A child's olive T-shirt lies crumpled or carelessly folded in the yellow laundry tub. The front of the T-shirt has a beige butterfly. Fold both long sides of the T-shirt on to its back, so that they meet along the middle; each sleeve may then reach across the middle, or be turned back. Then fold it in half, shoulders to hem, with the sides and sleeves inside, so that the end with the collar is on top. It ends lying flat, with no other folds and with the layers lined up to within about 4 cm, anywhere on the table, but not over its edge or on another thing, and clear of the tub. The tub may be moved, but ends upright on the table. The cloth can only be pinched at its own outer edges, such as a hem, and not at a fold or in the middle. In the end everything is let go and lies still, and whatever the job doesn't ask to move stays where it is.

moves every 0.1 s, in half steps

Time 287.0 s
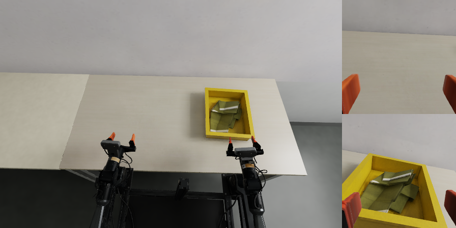C561 R589706328507514599598478496100 L439715337512523597599493489100

R505464512480504507500
R509428523461508514500
R509406548449510519500
R508408564445512521500
R503430584441510522500
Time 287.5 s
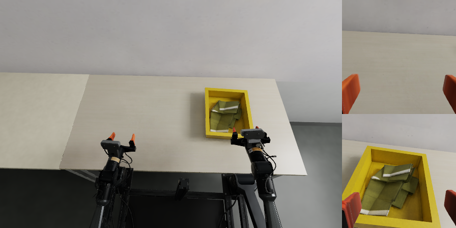C561 R590691336509542590599486497100 L439715337512523597599493489100

R502444596441510524500
R499466610439508524500
R495482617439506522500
R497496578459504515500
R498504536478502507500
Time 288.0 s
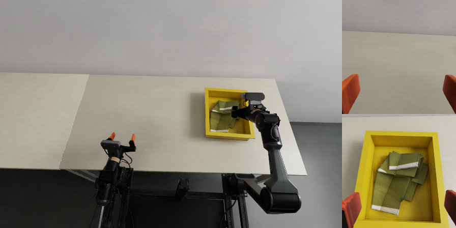C561 R590685356505574568600498495100 L439715337512523597599493489100

R501504508492502504500
hold
hold
hold
hold
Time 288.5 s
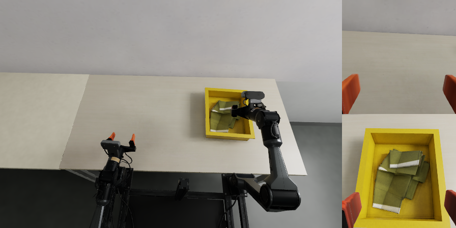C561 R590685357504575566600499495100 L439715337512523597599493489100

hold
hold
hold
hold
R482534533489496509484
R462566567475492516484
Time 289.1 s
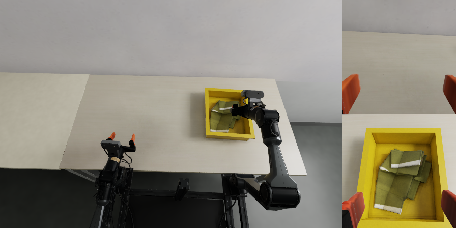C561 R589687360502577564600502494089 L439715337512523597599493489100

R447592585469488522477
R441608588465486524483
R439610580470488526477
R439610578472490526484
R438616570473492524478
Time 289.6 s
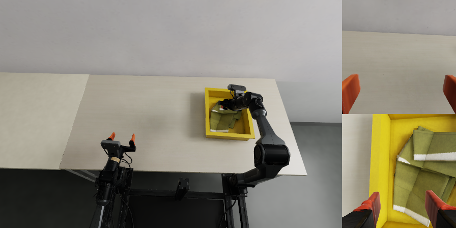C561 R578712376483590539598520496050 L439715337512523597599493489100

R438618564475492524485
R439624554475494522479
R441626548475496522485
R460582531485496515493
R477534517496496506500
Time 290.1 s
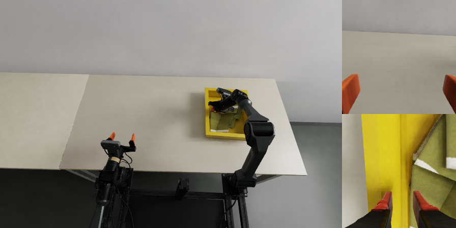C561 R569737385469593521594533492026 L439715337512523597599493489100

R489500509
R492492506506498500500
R492494504
R492494504
R494494502
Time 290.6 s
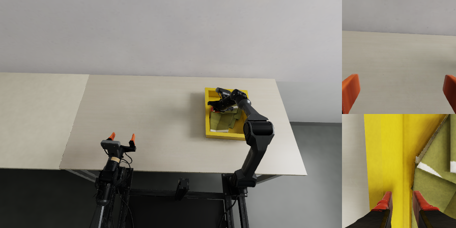C561 R568737386469593522594533493026 L439715337512523597599493489100

R498496500
R500496500
hold
hold
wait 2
R496530500498498500500
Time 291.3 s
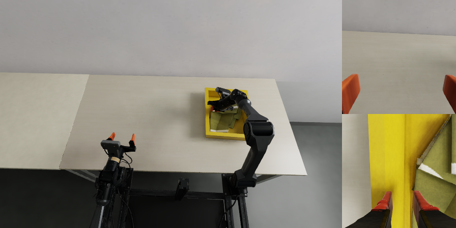C561 R568736386469592523594533494026 L439715337512523597599493489100

R494560502498494500500
R492580504498494500500
R492590502496494500500
R494572502
R496552502
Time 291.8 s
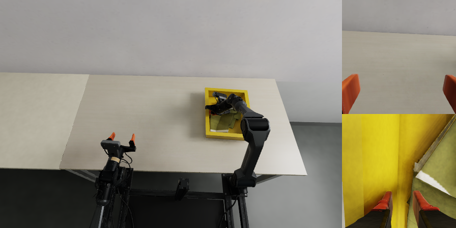C561 R566749387468592521594533497026 L439714337512523597599493489100

R498540502
R500538502
R500530498
R500520496
R500516494496498498474
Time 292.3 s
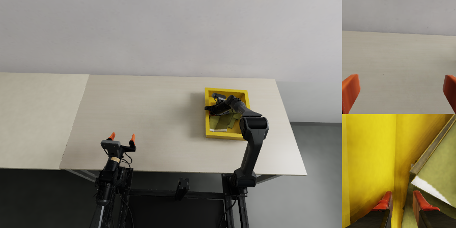C561 R566753388468592522594534498019 L439714337512523597599493489100

R499516492496498498474
R500516494496500498489
R502514494496500498489
R502512494496500500489
R502512494
R502510496
R502510496
R502508496
R500508496
R500508496
R500506496
R500506496
R500506496
R500506496
R500506496
R500506496
R498506496
R498504496
R500504496
R502498496
R502492498500502502490
R502480500504504504490
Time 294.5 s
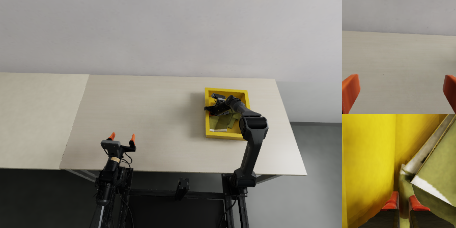C561 R566754388468592522594534498011 L439714337512523597599493489100

R504468502506506506490
R508452501508510507490
R510434505513512509490
R509412515517516511490
R507396522523518515490
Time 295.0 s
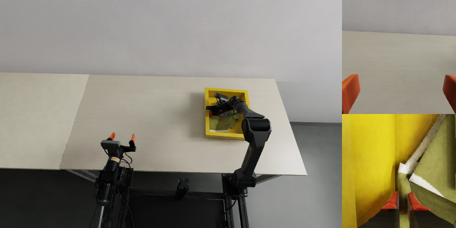C561 R567749387465590526592538493011 L439714337512523597599493489100

R502380526525522516490
R500372526527526520490
R496360528530528524490
R494350528532532526490
R492342531534534528490
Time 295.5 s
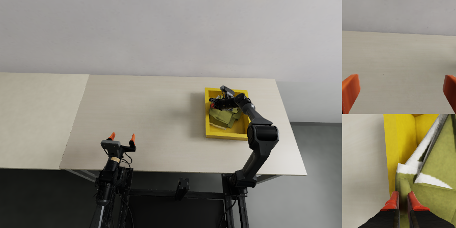C561 R565729390459580543585551485011 L439714337512523597599493489100

R488336529534536532490
R484330527536534536490
R480328525534534538490
R473324524535534540490 L502498502500500496500
R469320524535532542490 L504494504498500494500
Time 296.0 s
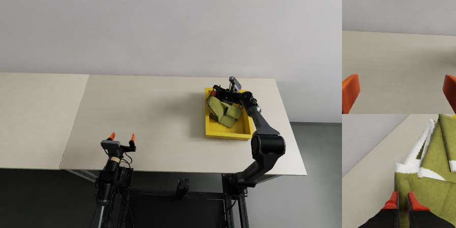C561 R561704395456562565566571478011 L439715337512523596599492489100

R464312528539530542490 L508490505497502488495
R464304532543530541490 L513482509497502482495
R464298532545530539490 L517472513498502474492
R466294530547528539490 L521466517498502468494
R466292526547528539490 L523462523498500462490
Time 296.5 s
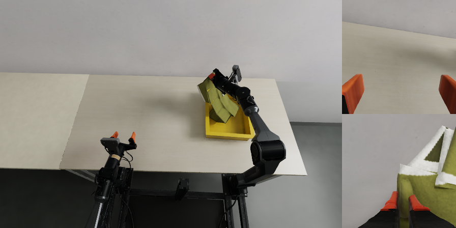C561 R552676404459535584543589485011 L441714339516527595597479490088

R467292522548528537490 L524460529495500458492
R467294518548530537490 L526460536493496452488
R469298514548530537490 L527460542491494448491
R470308506546532537490 L529464554488492445485
R470314498547532539490 L532466562486490441489
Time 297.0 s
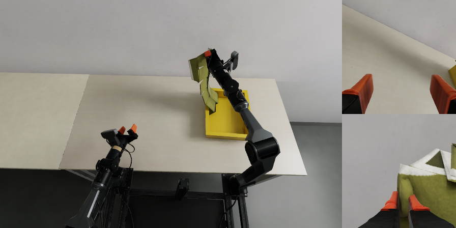C561 R542644411472502596522597505011 L447709347522530593586448497067

R475330486542532537490 L532472564486488443486
R480342475538532538490 L530478564489486447490
R490362463534530536490 L530488560489486453488
R495378454530528536490 L530492558491488456492
R501394450524524535490 L529494552491490460491
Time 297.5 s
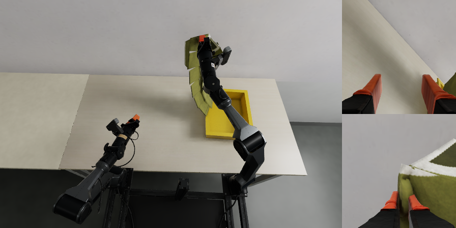C561 R533625411494479598505598522011 L453709359523534591563423512046

R505406450522520533490 L531496546494492464494
R509420451518516529490 L530496538496496472493
R513428451516514525490 L526498534497496478495
R515436455513510523490 L520496527499496484500
R519440459513510519490 L515496523501498488500
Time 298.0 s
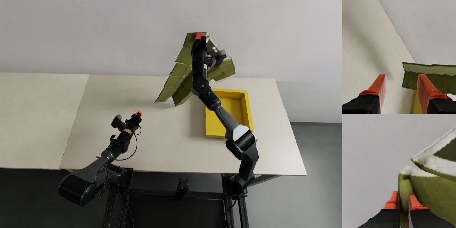C561 R530618407507473596495596527011 L458711365525535590549415520038

R522444465511506515490 L511494515501498492500
R522448469511504511490 L509490509502498494500
R522450473509502509490 L506490508
R522452473508500507490 L504490506
R522452473508500507490 L504492506
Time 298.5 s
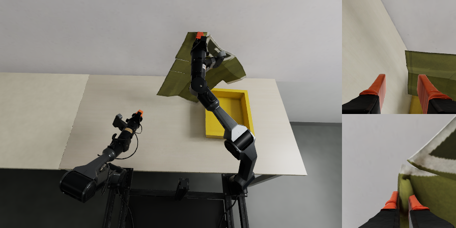C561 R530618406510473596493596528011 L458711366525536590546414522038

R520452473508500507490 L504492506
R518456475508500507490 L504492504
R515464479506500506490 L502494502
R509480487
R504494496
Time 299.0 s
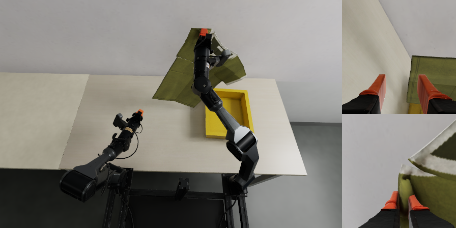C561 R533611403511469595490594532011 L459710366525535590546414520038

hold
R498504502
R498504502
hold
hold
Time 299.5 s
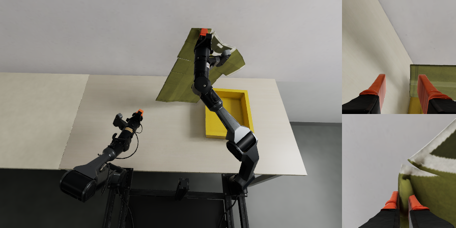C561 R533611403511469595490594532011 L459710366525535590546414520038

hold
hold
hold
hold
hold
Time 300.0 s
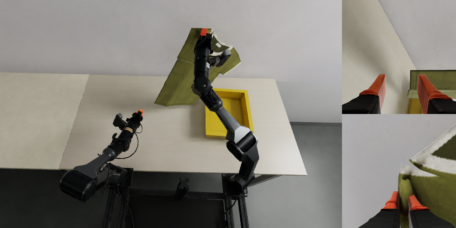C561 R533611403511469595489594532011 L459710366525535590546414520038

hold
hold
hold
hold
hold
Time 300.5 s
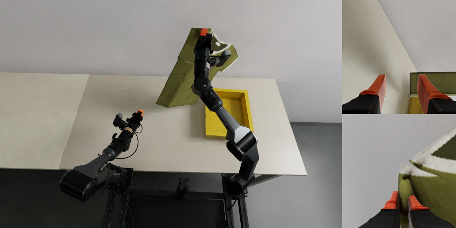C561 R533611403511469595489594532011 L459710366525535590546414520038

hold
hold
hold
hold
hold
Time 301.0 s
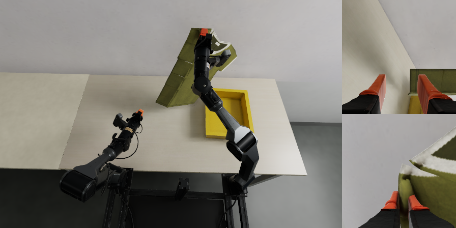C561 R533611403511469595489594532011 L459710366525535590546414520038

hold
hold
hold
hold
hold
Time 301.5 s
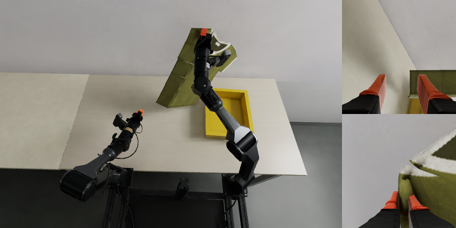C561 R533611403511469595490594532011 L459710366525535590546414520038

hold
hold
hold
hold
hold
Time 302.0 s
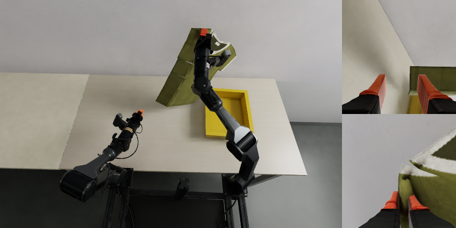C561 R533611403511469595490594532011 L459710366525535590546414520038

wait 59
L515496509509508517500
L529492518518516537500
L540486526525520553500
L542488527528520558500
L540490526528518560500
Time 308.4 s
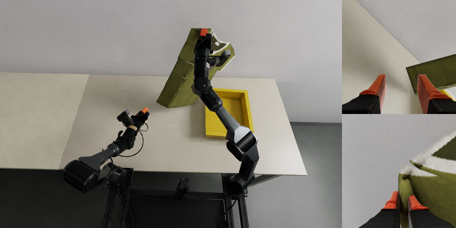C561 R533611403511469595490594532010 L465709370527530591570428503038

L538492524528516560500
L537496522526514562500
L535498520526512562500
L535502516524512563500
L533502514524510563500
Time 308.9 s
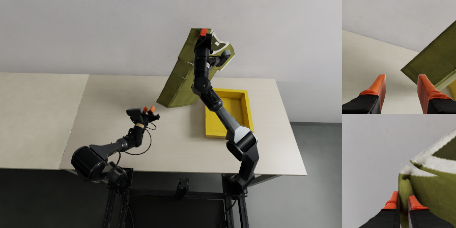C561 R533611403511469595490594532010 L472709375525525594593465485038

L533504512522508565500
L531506510522508565500
L529508508522506565500
L526510506520506565500
L526510502520504565500
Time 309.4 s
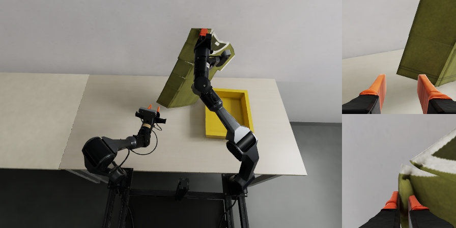C561 R533611403511469595490594532010 L478710377521521595596512476038

L526510500520504565500
L516508501513502543500
L506504500507500524500
L502500500502500508500
hold
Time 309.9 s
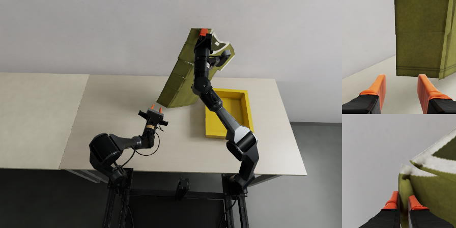C561 R533611403511469595490594532010 L480711377517519597590537477038

hold
hold
hold
L504504528
L504508556
L504510570
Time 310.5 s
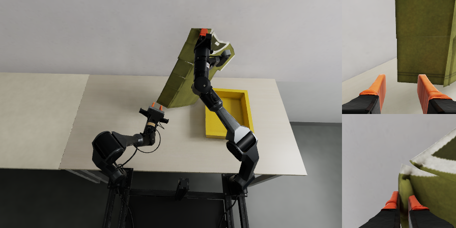C561 R533611403511469595490594532010 L480711382516518597590538478038

L508514568
L512516557
L511516549
L511516545
L511516545
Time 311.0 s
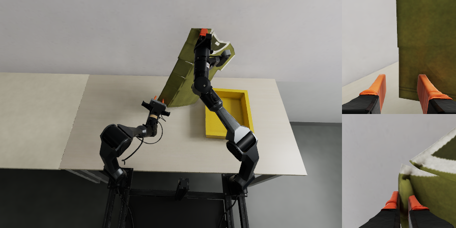C561 R533611403511469595490594532010 L483714394517518597590538478038

L506514530
L503510514
L498508504496500498462
L498506502496500498462
L498506502496500498478
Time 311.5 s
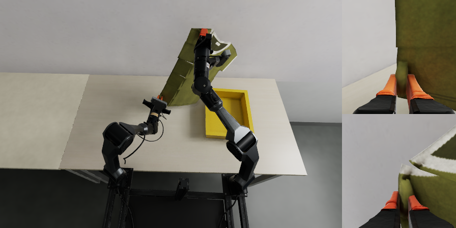C561 R533611403511469595490594532010 L483714397517518597590537477012

L498506502496500498489
L498504500498500498489
L498504500498500500489
hold
hold
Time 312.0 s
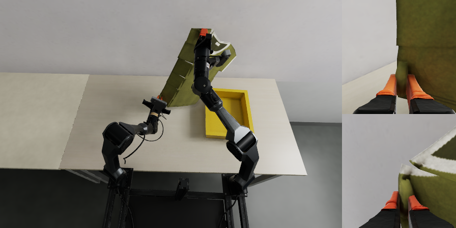C561 R533611403511469595490594532010 L483715397517520597590536477012

hold
hold
hold
hold
hold
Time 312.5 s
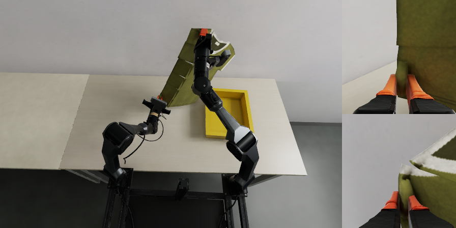C561 R533611403511469595490594532010 L483715397517520597590536477012

hold
hold
R498502502500498502490 L492496504502500502490
R496504504500498506490 L485492509504498502490
R493508510501494512490 L471488516506496506490
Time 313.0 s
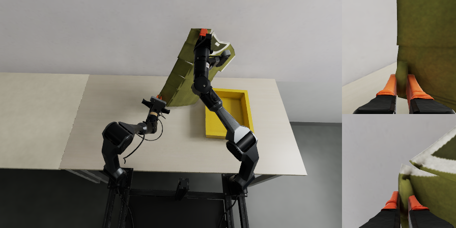C561 R532612403511470595488594531010 L482715398516519597590538477012

R489510513501492516490 L461484520506494508490
R485512517501488522490 L447476525511492511490
R485510519502486526490 L438468528513490513490
R481512523502482532490 L424458533515488515490
R480516527502480536490 L414450535519488519490
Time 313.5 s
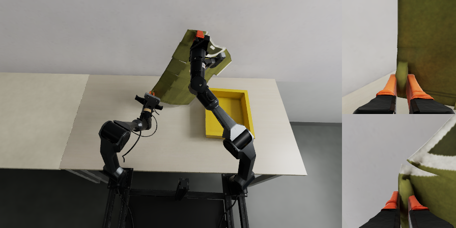C561 R528617407508472596472591529010 L469712404508516598587547485012

R476524536501478540490 L402440540521486523490
R474532540499478542490 L397434545524486525490
R471542546497476546490 L387422549528484528490
R467550550493474551490 L379416552530484532490
R465556552491474553490 L375412552530484534490
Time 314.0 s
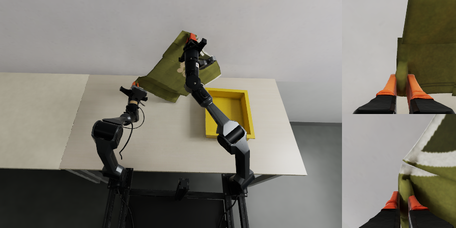C561 R521627416502477597443580520010 L445701414496503600576565501012

R463560554491474551490 L375416552526484536490
R463564556491472547491 L383422551524488539490
R462566559491470545491 L389426551522490539490
R460570561489468541491 L399428552518492539490
R460570561488466537491 L407430552516494539490
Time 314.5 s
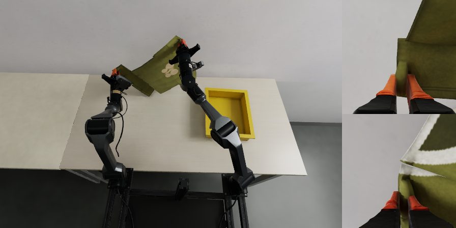C561 R512644428490485598420561501010 L419686426489486598556581518012

R460574559486462533491 L415434553514496539490
R462578559484460531491 L419442553511498539490
R465576550482458529491 L427450549508498538490
R471572542482460527491 L433456542506498534490
R476564532481460523491 L442462536504498530490
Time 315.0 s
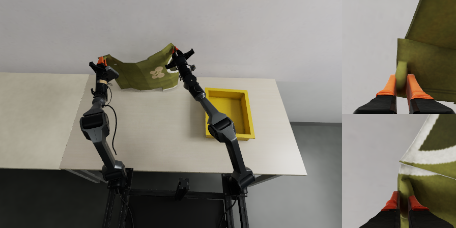C561 R504664438466495594415543471010 L403675436493477597531592524012

R482556525481462521491 L450466531502498526490
R487548517485466515491 L462470526501500522490
R493544512485468513491 L469474524501500518490
R494536506485472511491 L477478519501500514490
R498530502485476513491 L479480515501500512490
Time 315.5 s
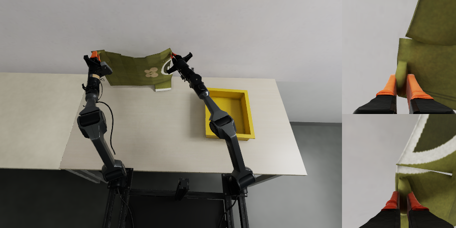C561 R501678441446504584421532448010 L395671442496477597515596524012

R500516500489482511491 L483482511501500508490
R504506500494486506491 L487484509
R506496500496492506491 L492486504
R506488502498496506491 L496488502
R508484501 L498490500
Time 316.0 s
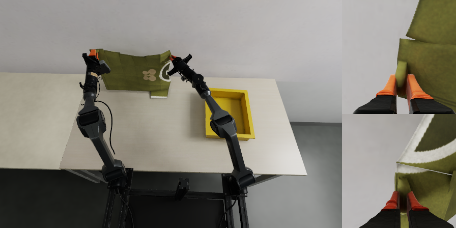C561 R500681441440506580424528441010 L394670443497478597511597523012

R508486501 L498490500
R508486501 L498490500
R508486501 L498490498
R508486501 L498492498
R506488500 L498494498
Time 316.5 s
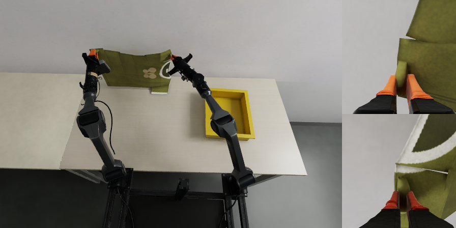C561 R501680441440506580424527441010 L394670443497477597512597523012

R502492500 L498494498
R500494498 L498494498
R500494498 L498494498
R500496498 L498496498
L500496500
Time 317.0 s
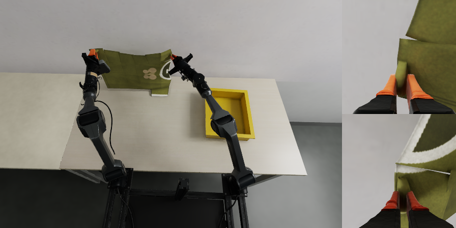C561 R501680441440505580423526441010 L393669443497477597513596523012

hold
hold
hold
hold
hold
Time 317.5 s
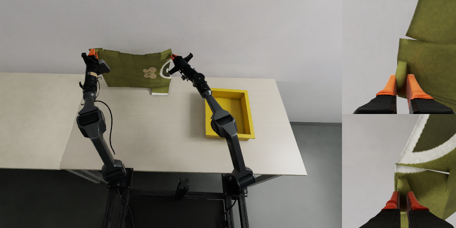C561 R501679441440505580424526441010 L393669443497477597513596524012

R500504500
hold
hold
hold
hold
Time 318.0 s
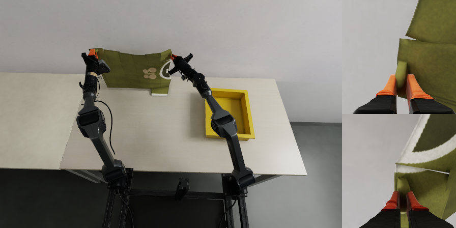C561 R501679441440505580424526441010 L393669443497477597513596524012

hold
hold
hold
hold
hold
hold
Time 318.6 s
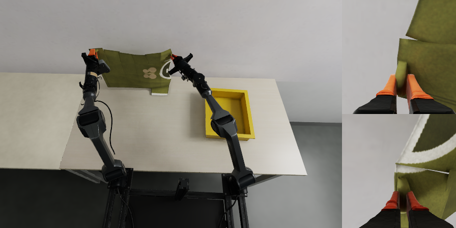C561 R501679441440505580424526441010 L393669443497477597513596524012

hold
hold
hold
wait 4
R497506484498486496491 L499502482
R496510466496474492491 L500506466
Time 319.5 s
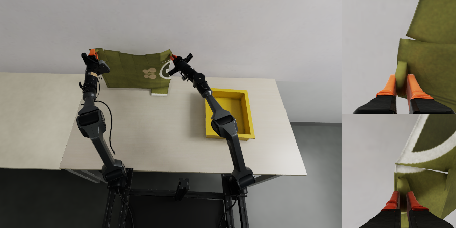C561 R501680440437507577426527438010 L394669442497477597513596523012

R497512454493468490491 L499510452500500502490
R501510448494468492491 L496510444498498502490
R500514444490470495491 L494512440496500502490
R498518442486472497491 L494516438492500502490
R496522440482476497491 L496520436488502503490
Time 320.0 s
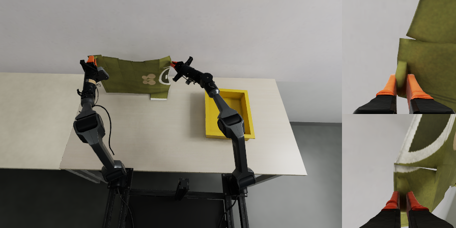C561 R501683428423515562442524422010 L393672431496480598512597520012

R496526438478478497491 L500526434484504501490
R498530436478478495491 L504530434484506499490
R500534436480478493491 L504534432482506499490
R500548430485474487491 L501544422480506501490
R497560422493470482491 L498552412478506503490
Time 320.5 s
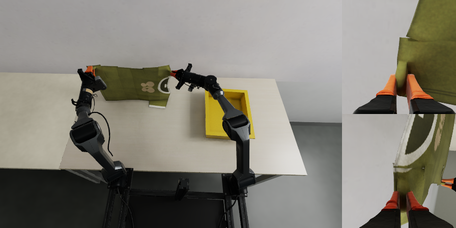C561 R501688414415525546457515411010 L392677417499492600512599508012

R496570412501462478491 L500564402474506504490
R496576404506456476491 L502572398472508502490
R498574398509454477491 L509576395472508500490
R501570394509454479491 L515578395472508498490
R501574394509456483491 L516584397474508498490
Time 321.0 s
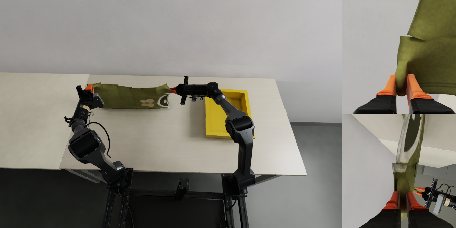C561 R501702394409536521487522403010 L392691396502510600511599490012

R499578396509460485491 L510590399474508500490
R498586398509464487491 L508596399478506499490
R496592398509466487491 L510598397480506501490
R493590396509470489491 L518594397482504499490
R491586394508472494491 L526590396484504495490
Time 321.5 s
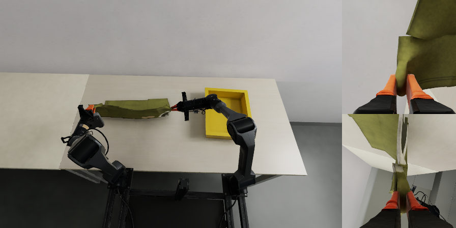C561 R502719373410544503511528405009 L392709374503524597511596476012

R490580398506480500491 L524586402477494489490
R488576407504486502491 L518586409471486486490
R490576410504492502491 L516586411467480484490
R495576414504498500491 L514592411461474480490
R499554446 L514568437471482486490
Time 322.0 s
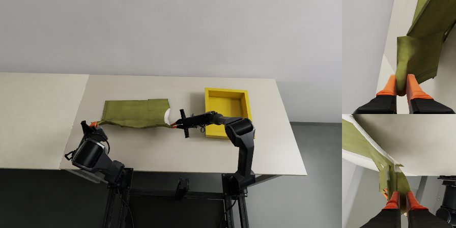C561 R501734354410544497518530406009 L394724357495541591523589461012

R498528474 L512542465483490491490
R496510492 L511522483492498495490
R498508496 L509516489494500496490
R498508494 L509516491494500496490
R498510494 L509516491494500496490
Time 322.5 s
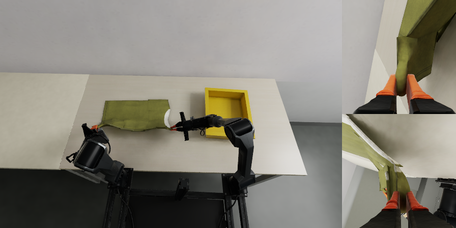C561 R501736352410544498518532407009 L394727354493544589525587458012

R500508494 L510512493496500496490
R500506496 L506508496
R500506496 L504504498
R500504498
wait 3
L499520490493510512490
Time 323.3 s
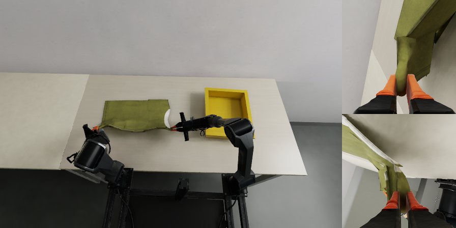C561 R501736352410544498518531407009 L395728353494546589526586457012

L499540480487522523490
L502554474482528529490
L502558472482530529490
L500556476483522521490
L499558482485514515490
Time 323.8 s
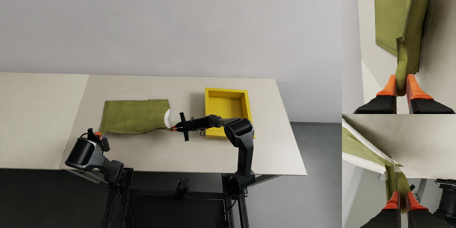C561 R501736352410544498518531407009 L396738348500555583504583445012

R500500496500500500514 L499556484485508509490
R499500492500500500510 L499556484484504503490
R499500490500500500524 L499538490488502501490
R499498490502500500517 L500522496494500500490
R513476485502500500508 L500510498498500500514
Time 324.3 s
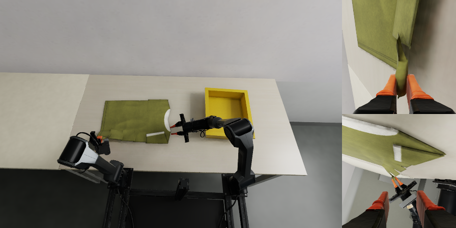C561 R501737350411545497518530406035 L396746346500561579500579439013

R527456480 L502506500500500500507
R529426484 L502504502500500498521
R528406492 L502504502500500498516
R525406488508492496500 L501482480500498500508
R525412480516486493500 L501460460502496504500
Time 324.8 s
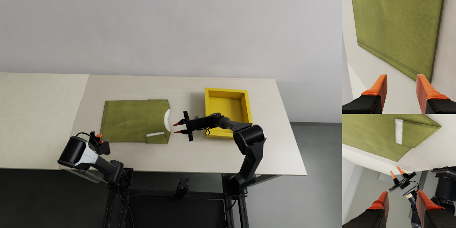C561 R506723347411546497520532408035 L395745344498562579502579438035

R528432470531474486500 L502434464509488509500
R532450462543466481500 L505416482515484515500
R538466460551462477500 L491428513513482513500
R542474461555460475500 L480446533505484512500
R546478465558460472500 L474470560494486506500
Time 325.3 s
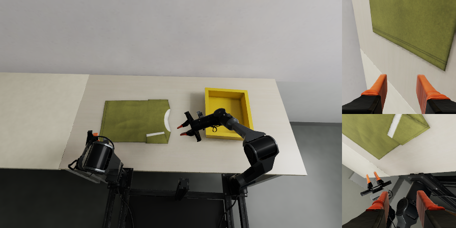C561 R513715339420560493545552428035 L394733344486558580500581441035

R548480469558460472500 L465484576488484505500
R553480475560460470500 L478488592486482501500
R557482480560462468500 L494490599488482497500
R561482488560462466500 L526494601487482491500
R564482494560464466500 L552496599487482487500
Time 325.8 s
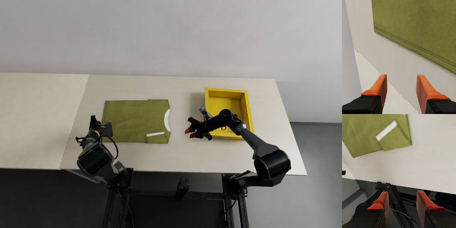C561 R525712334435576500572561467035 L396732363481566572505574433035

R566478500560466464500 L586498587485484483500
R568474506562466464500 L609502577483484481500
R571470510562468462500 L630506554481486481500
R573464513562470462500 L640508535479488481500
R577458519562472460500 L647510507475490482500
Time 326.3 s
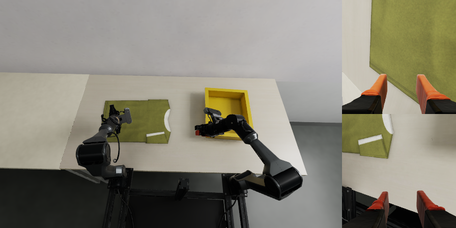C561 R539707334454587518589546508035 L421735375485578560518562424035

R580454523562474460500 L650512491473492484500
R582448525561476458500 L648512467471494486500
R582440525561478458500 L645512453471496488500
R584432525561480456500 L640510435469498490500
R584426525563482454500 L635510423469498492500
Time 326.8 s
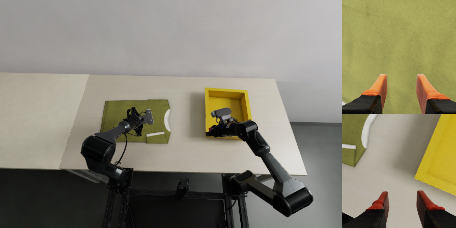C561 R555698337473585545593511535035 L452739366491590542523543412035

R557444520546488469500 L626506408468500496500
R531462518527494484500 L618504396468502498500
R511478513514498495500 L576500429478500499500
R505482512510500499500 L536496466490498499500
R503482512510500499500 L512494493
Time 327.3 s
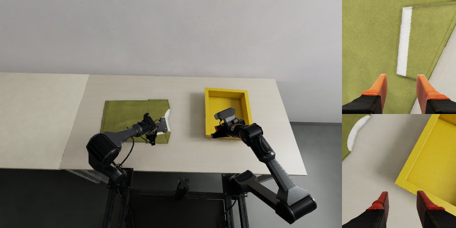C561 R560694338479581554592497540035 L470741350493596526522527406035

R503482512510500499500 L506492504
R503484510508500499500 L506492506
R500486506506500500500 L506492506
R500492504 L504494504
R500496502 L502496502
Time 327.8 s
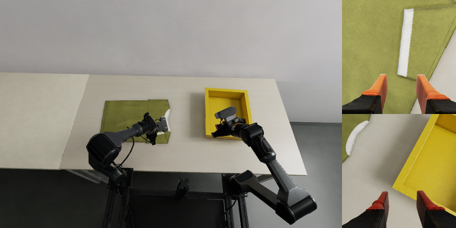C561 R560692339480580557592495540035 L470740351493596526523527407035

hold
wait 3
L499524512
L495550522
L492568531
L490574533
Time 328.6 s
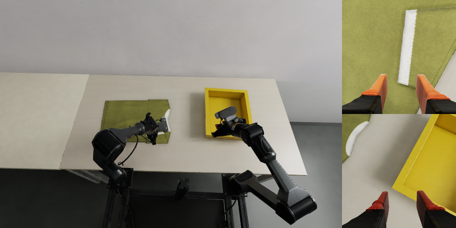C561 R561692339480579557592495540035 L470747354492596525523527406035

L492560525
L495546514
L494536506
L494534502
L494524502
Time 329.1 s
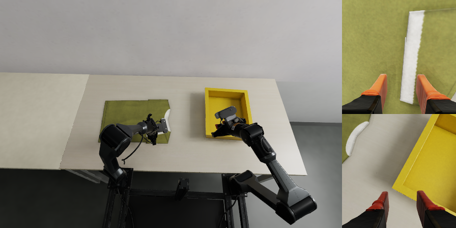C561 R561692339480579557592495540035 L470755356492596526523528407035

L494516500
L494516500500502500464
L494516498498502500464
L494516500498502500480
L492512499498500502488
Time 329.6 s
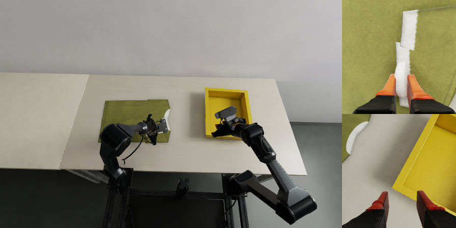C561 R561692339480579557592495540035 L470755356493596527523528407013

L492510497498500502488
L492510497498500502488
L494510496
L494510496
L494510496
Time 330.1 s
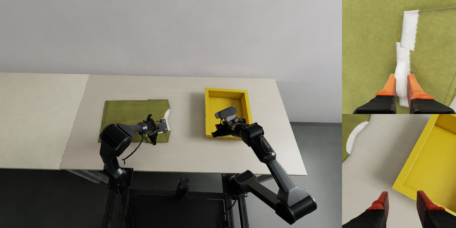C561 R561692339480579557592495540035 L470756357493596528523528407012

L494508496
L494508494
L494510494
L492510495
L494508494
L494508494
L494510494
L494508494
L494508494
L494508494
L494478496506502494490
L494446498515504485490
L492420502517506485490
L501400510517508485490
L507396516515510489490
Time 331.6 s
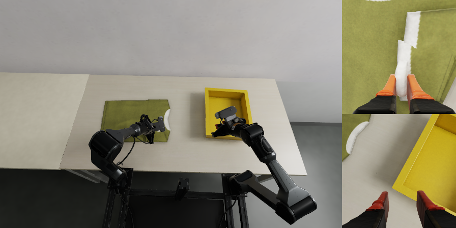C561 R561692339480579557592495540035 L468746357501594535521534408012

L507398514511512491490
L508402530518516493490
L509406544526518492490
L510420560524514493490
L511434571520508495490
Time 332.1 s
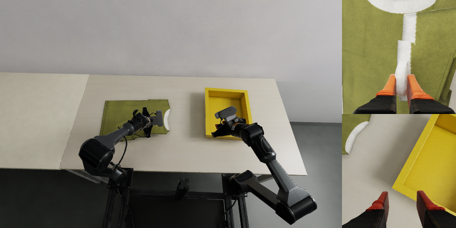C561 R561692339480579557592495540035 L468731364507590544513543410012

L511456583512498495490
L510480588502490496490
L507504586496486498490
L505516582494486498490
L505530574496488498490
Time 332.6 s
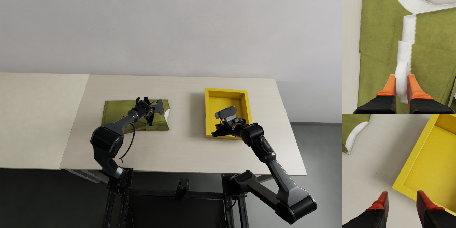C561 R561692339480579557592495540035 L469734382503590543518542411012

L504538568500490498490
L506546562498492500490
L510548561496492500490
L510550558490494505490
L507554550484494507490
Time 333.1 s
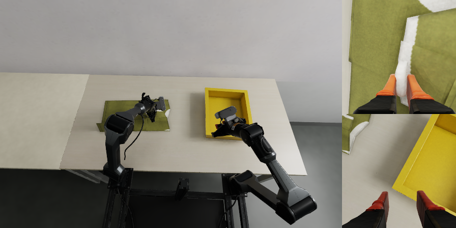C561 R561692339480579557592495540035 L469749393498593536522536409012

L506530532488496505514
L503506516494496502507
L505486510500498498521
L507478512502498498516
L509434515502498498508
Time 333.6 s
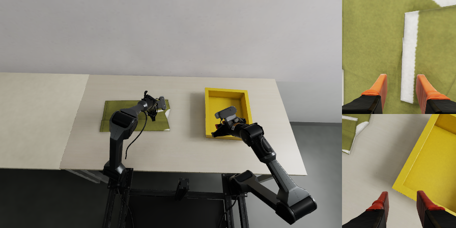C561 R561692339480579557592495540035 L468753395495595532522532408035

L509392517
L503372522502502498500
L498366526502504496500
L475416548498516498500
L454462567494526502500
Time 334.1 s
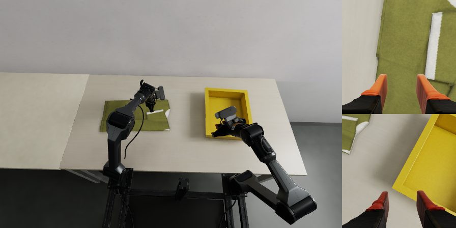C561 R561692339480579557592495540035 L465737403495595531518531407036

L429514581492536502500
L413548582490542503500
L441532554494530500500
L478504525498518498500
L507480510502506498500
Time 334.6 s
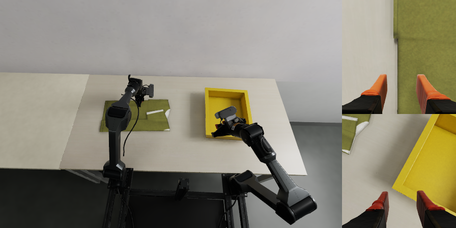C561 R561692339480579557592495540035 L450746415498597525500525403036

L518470505504504496500
L518472503
L516474501
L514478501
L510480501
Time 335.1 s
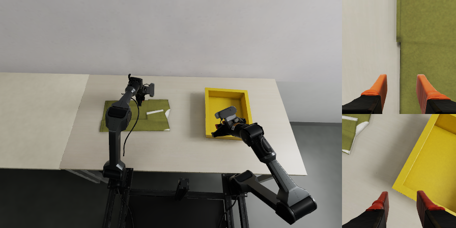C561 R561692339480579557592495540035 L452744415500597525499525403036

L506484502
L504492502
hold
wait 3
L499524508
L499546516
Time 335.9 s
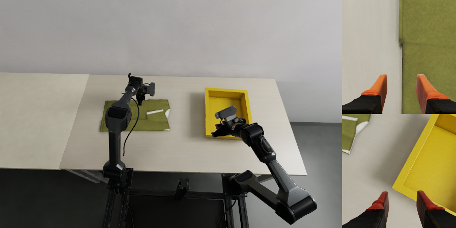C561 R561692339480579557592495540035 L453744416500597526499526403036

L499566520
L500578524
L499566520
L499552516
L499540512
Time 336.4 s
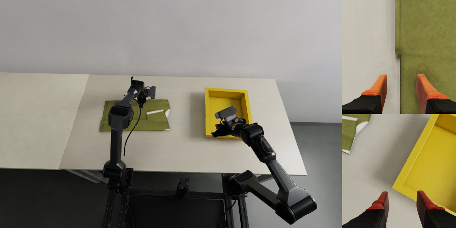C561 R561692339480579557592495540035 L453755418500597525499525403036

L499534510
L496528506
L496524502
L496524498498500502464
L496524498498500502464
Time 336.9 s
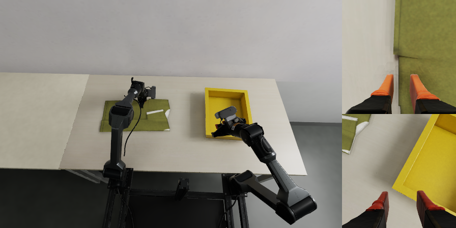C561 R561692339480579557592495540035 L453756419500596526499526404016

L496522498498500502480
L496518498498500500489
L496516496498500502489
L496516494496500502489
L496514492
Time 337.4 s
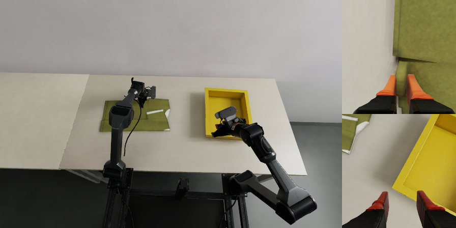C561 R561692339480579557592495540035 L453757420501596528499528404012

L496514492
L498514492
L498512492
L498512492
L498512494
L498510494
L498510494
L498510494
L500510494
L500510494
L500510494
L498510494
L498510494
L500510494
L499480490504500500490
L499448488510500499490
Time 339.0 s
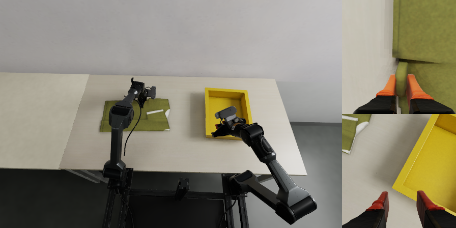C561 R561692339480579557592495540035 L453757419500596527499527404012

L499422480514500499490
L501396486522502497490
L505372492530504492490
L509362491535504488490
L509372477535504484490
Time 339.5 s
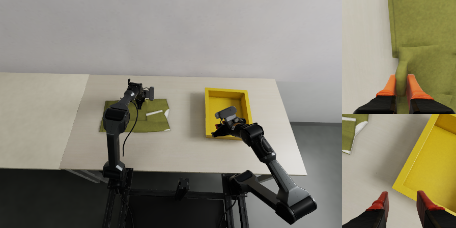C561 R561692339480579557592495540035 L452745411502594533498533406012

L510382467533504482490
L507396455531502482490
L505408446531500482490
L504426440535500486490
L504438438537502490490
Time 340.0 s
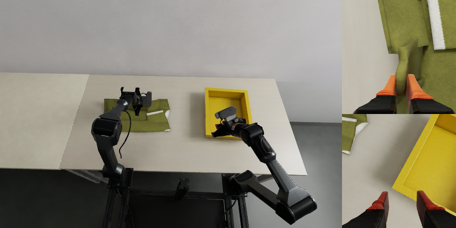C561 R561692339480579557592495540035 L453735396511589544500544410012

L503456452542502493490
L502466466544500495490
L505476486548500495490
L506478500552498497490
L506474504554500497490
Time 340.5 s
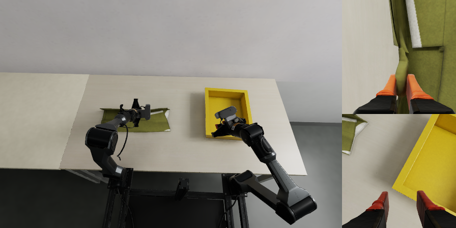C561 R561692339480579557592495540035 L452740386512579561500561421012

L506468500556500494490
L508472498552500493490
L510476497550502493490
L510492499542502495490
L508508499538502496490
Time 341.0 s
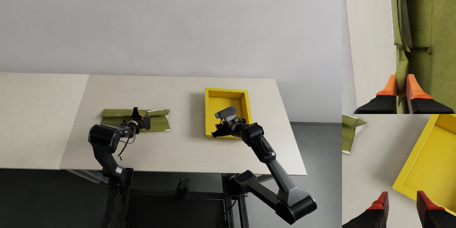C561 R561692339480579557592495540035 L452745381513563577499577437012

L508496505530502496514
L509474511524502494507
L509460517518500495521
L507462516516500495516
L506424498514500495508
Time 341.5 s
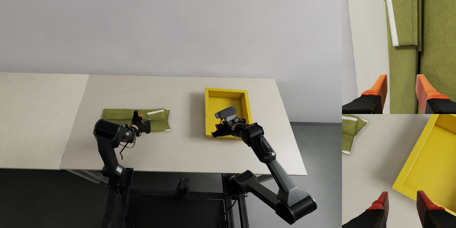C561 R561692339480579557592495540035 L452747379514558580499581441035

L503384484514500495500
L505370478510498493500
L504378476503494490500
L512412493493486478500
L519434513488480467500
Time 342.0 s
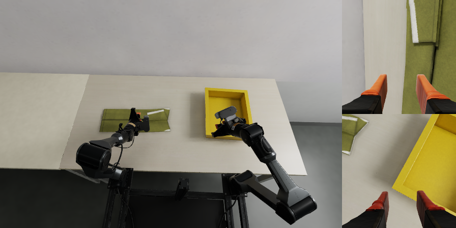C561 R561692339480579557592495540035 L453731374513561578506578438035

L530460532481474455500
L537474544477468447500
L541486548472464444500
L543492547468462444500
L547492545468460444500
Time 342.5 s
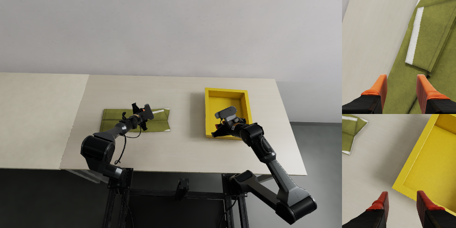C561 R561692339480579557592495540035 L460735380519574565542553427035

L547492545469460446500
L551490545467458446500
L553488545467458446500
L555484543467458446500
L557484541465460448500
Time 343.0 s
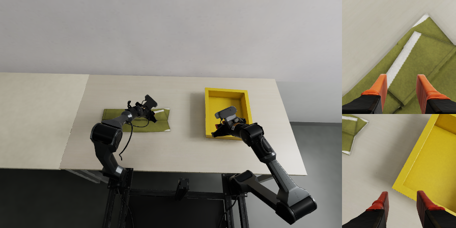C561 R561692339480579557592495540035 L471741385529584547574512434035

L561480540463460448500
L563478538463462450500
L564474536461462450500
L566472536461462452500
L568470536459464452500
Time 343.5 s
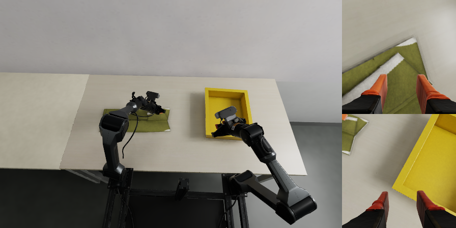C561 R561692339480579557592495540035 L483745389544585528586469460035

L568466534457464453500
L546462527474476466500
L525458520491486481500
L511456519505496490500
L507454520510498493500
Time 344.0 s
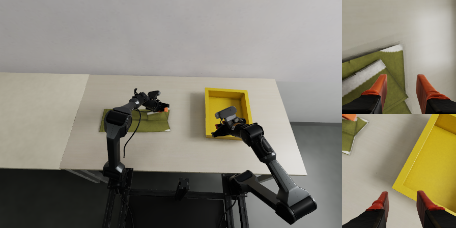C561 R561692339480579557592495540035 L490747390553583518585451480035

L505454520510498493500
L505454520510498493500
L503460518510498495500
L503470512508500498500
L502482506
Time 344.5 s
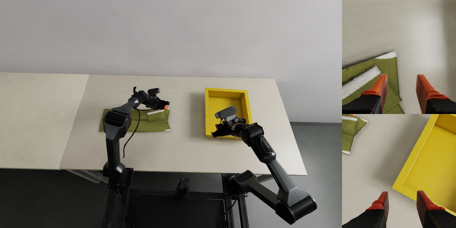C561 R561692339480579557592495540035 L491742393554581521584450478035

L500492502
hold
hold
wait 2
L518524501500494500500
L534548504500488500500
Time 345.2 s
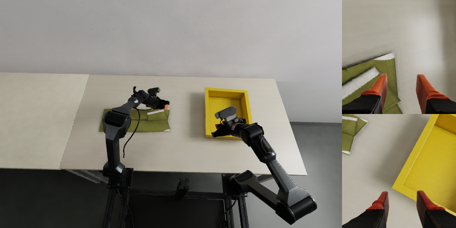C561 R561692339480579557592495540035 L492742393555580523583449479035

L542566505500486500500
L544580503498486502500
L528572500498490502500
L514560497500494504500
L504550496
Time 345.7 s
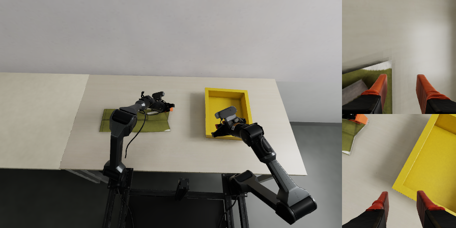C561 R561692339480579557592495540035 L499752394554580526584448485035

L500546496
L500538496
L500530494
L498530492496502504464
L497530490496502504464
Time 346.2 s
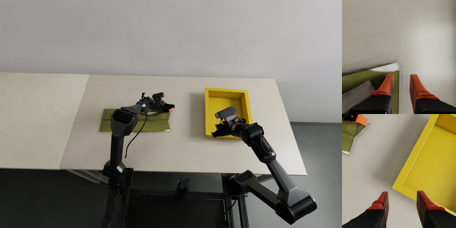C561 R561692339480579557592495540035 L499755395554580527584448485016

L497526490496502504480
L499520492498502504489
L499518492498500504489
L498516494498500504489
L498514494
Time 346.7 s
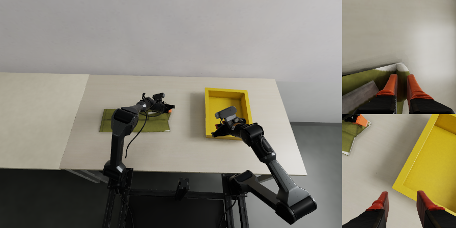C561 R561692339480579557592495540035 L499755395554580527584449485012

L498514494
L498512494
L498512494
L498510494
L498510494
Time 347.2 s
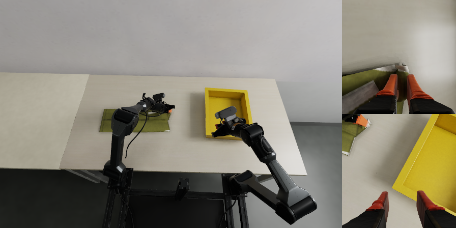C561 R561692339480579557592495540035 L499755395553580528585449485012

L498510494
L498508494
L498508494
L498508496
L498508496
L498506496
L498506496
L498506496
L498506496
L498506496
L498504496
L498504498
L498504498
L498504498
L498504498
L498504498
L498504498
L498504498
L498504498
L488464499503506490490
L478422501507510480490
L468388504512512473490
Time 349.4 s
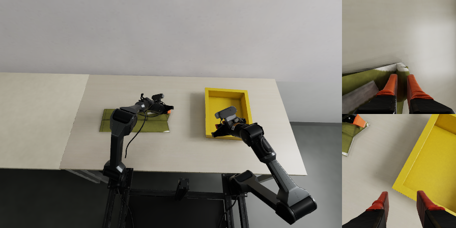C561 R561692339480579557592495540035 L496755392556579524583447483012

L465356514520510467490
L460332529528502468490
L450328533532494472490
L436336528531486476490
L425344523531482480490
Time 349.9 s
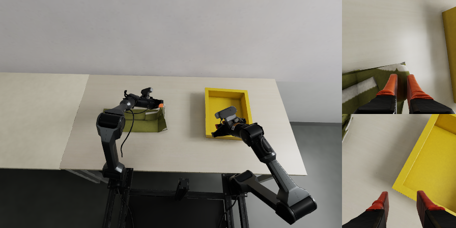C561 R561692339480579557592495540035 L484735394565568532576438479012

L415354519529480480490
L409362520529480480490
L401374520527480480490
L395382519527480480490
L391392515527480482490
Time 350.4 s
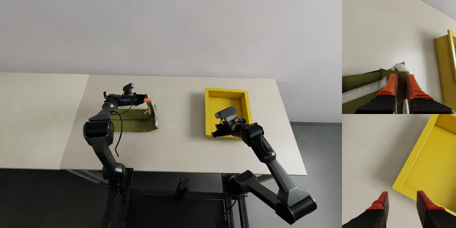C561 R561692339480579557592495540035 L463721396565559548572433486012

L388398511527480484490
L385416513524480493490
L383432515520482499490
L380448512516482505490
L378458510515482509490
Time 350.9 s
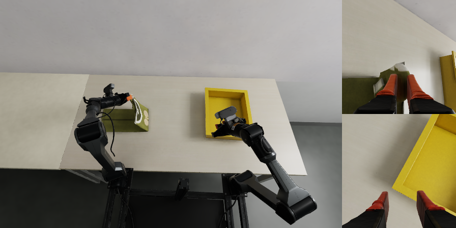C561 R561692339480579557592495540035 L439718396558557559572431495012

L380476512513484511490
L383488513511484511490
L383496513509486511490
L383502513509488511490
L381504514511488509490
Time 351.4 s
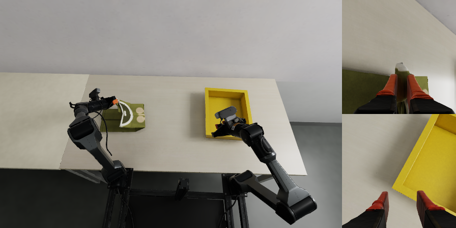C561 R561692339480579557592495540035 L416728395548562562576435507012

L381504514510488507490
L383506515517486509490
L385508515519484511490
L391514515526480500490
L389516519529476488490
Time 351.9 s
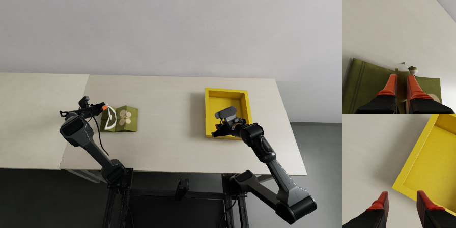C561 R561692339480579557592495540035 L396742393542562566574434514011

L417492521528482492490
L449464523524490498490
L472442526520496505490
L480438525520498507490
L480438525518498507490
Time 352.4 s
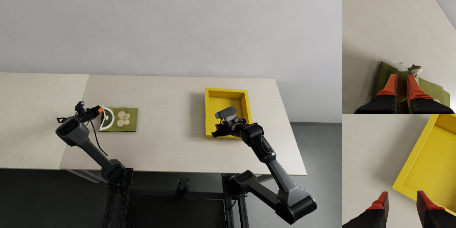C561 R561692339480579557592495540035 L390747393540557571570430516011

L479440523518498505490
L483448519514500505490
L489462513510500503490
L492480504506500504490
L494492500
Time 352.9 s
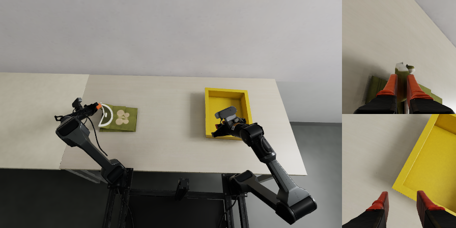C561 R561692339480579557592495540035 L388740397540553575571431511011

L496498500
hold
hold
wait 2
L496504500498500500514
L492506499
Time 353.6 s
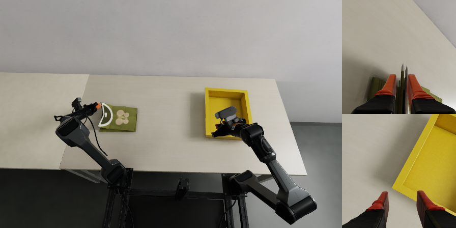C561 R561692339480579557592495540035 L387740397539553576572431511019

L490510497498498498515
L492518495498500498507
L472512494
L449506493
L447476493
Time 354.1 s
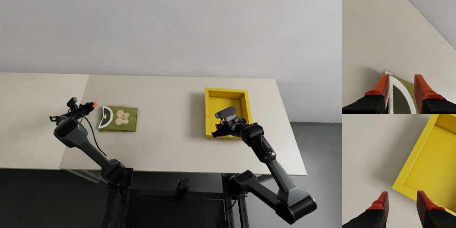C561 R561692339480579557592495540035 L380738397538552577573432510030

L457452491494500496500
L485428491492504497500
L503410490492506499500
L547414485484512505500
L585428481475516512500
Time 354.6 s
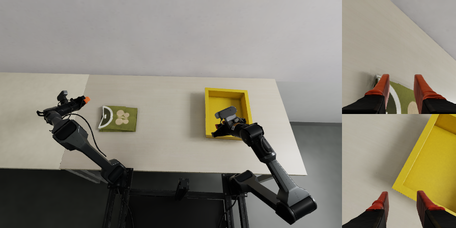C561 R561692339480579557592495540035 L378721395539555574574433511030

L620446468467518520500
L644462457461520524500
L642472437462518530500
L630474426464512538500
L612472409473506546500
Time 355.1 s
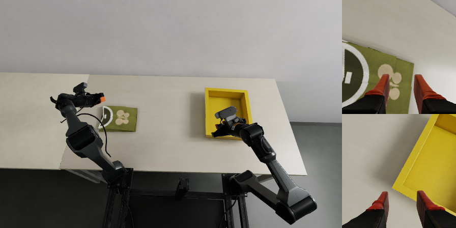C561 R561692339480579557592495540035 L407708383535577553587453511030

L598468400479502553500
L575466391490496557500
L557462388500494560500
L533458392514490559500
L516454397526488557500
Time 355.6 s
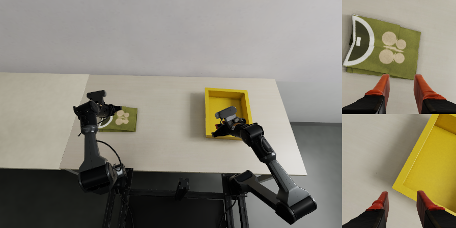C561 R561692339480579557592495540035 L423697359502586551599491512030

L500470438520490537500
L493486476513492519500
L494498502506496508500
L497504510
L495502510
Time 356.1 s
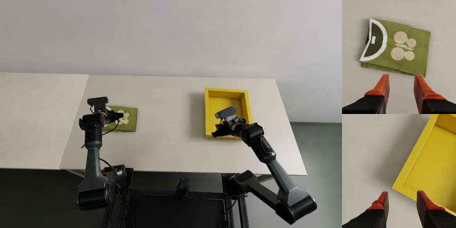C561 R561692339480579557592495540035 L423694352490583556599501516030

L497502510
L497502508
L498502506
L498502504
hold
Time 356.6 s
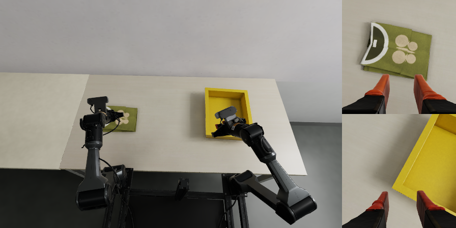C561 R561692339480579557592495540035 L422694353489581557599502516030

hold
hold
hold
hold
hold
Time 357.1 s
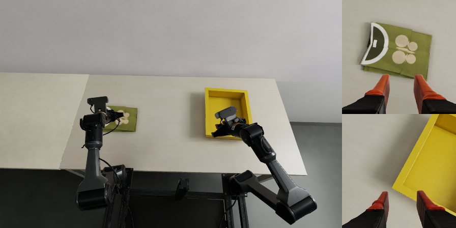C561 R561692339480579557592495540035 L422694353489581557599502516030

hold
hold
hold
hold
hold
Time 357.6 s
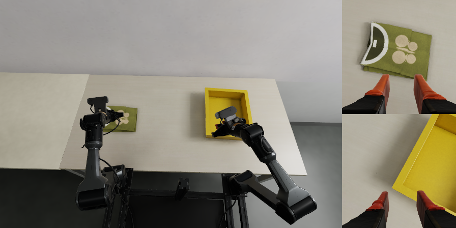C561 R561692339480579557592495540035 L422694353489581557599502516030

hold
hold
hold
hold
hold
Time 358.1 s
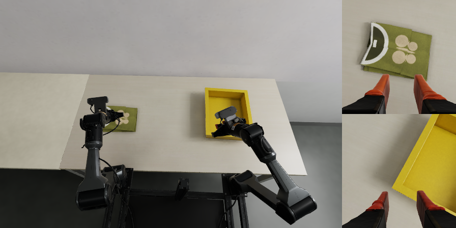C561 R561692339480579557592495540035 L422694353489581557599502516030

done
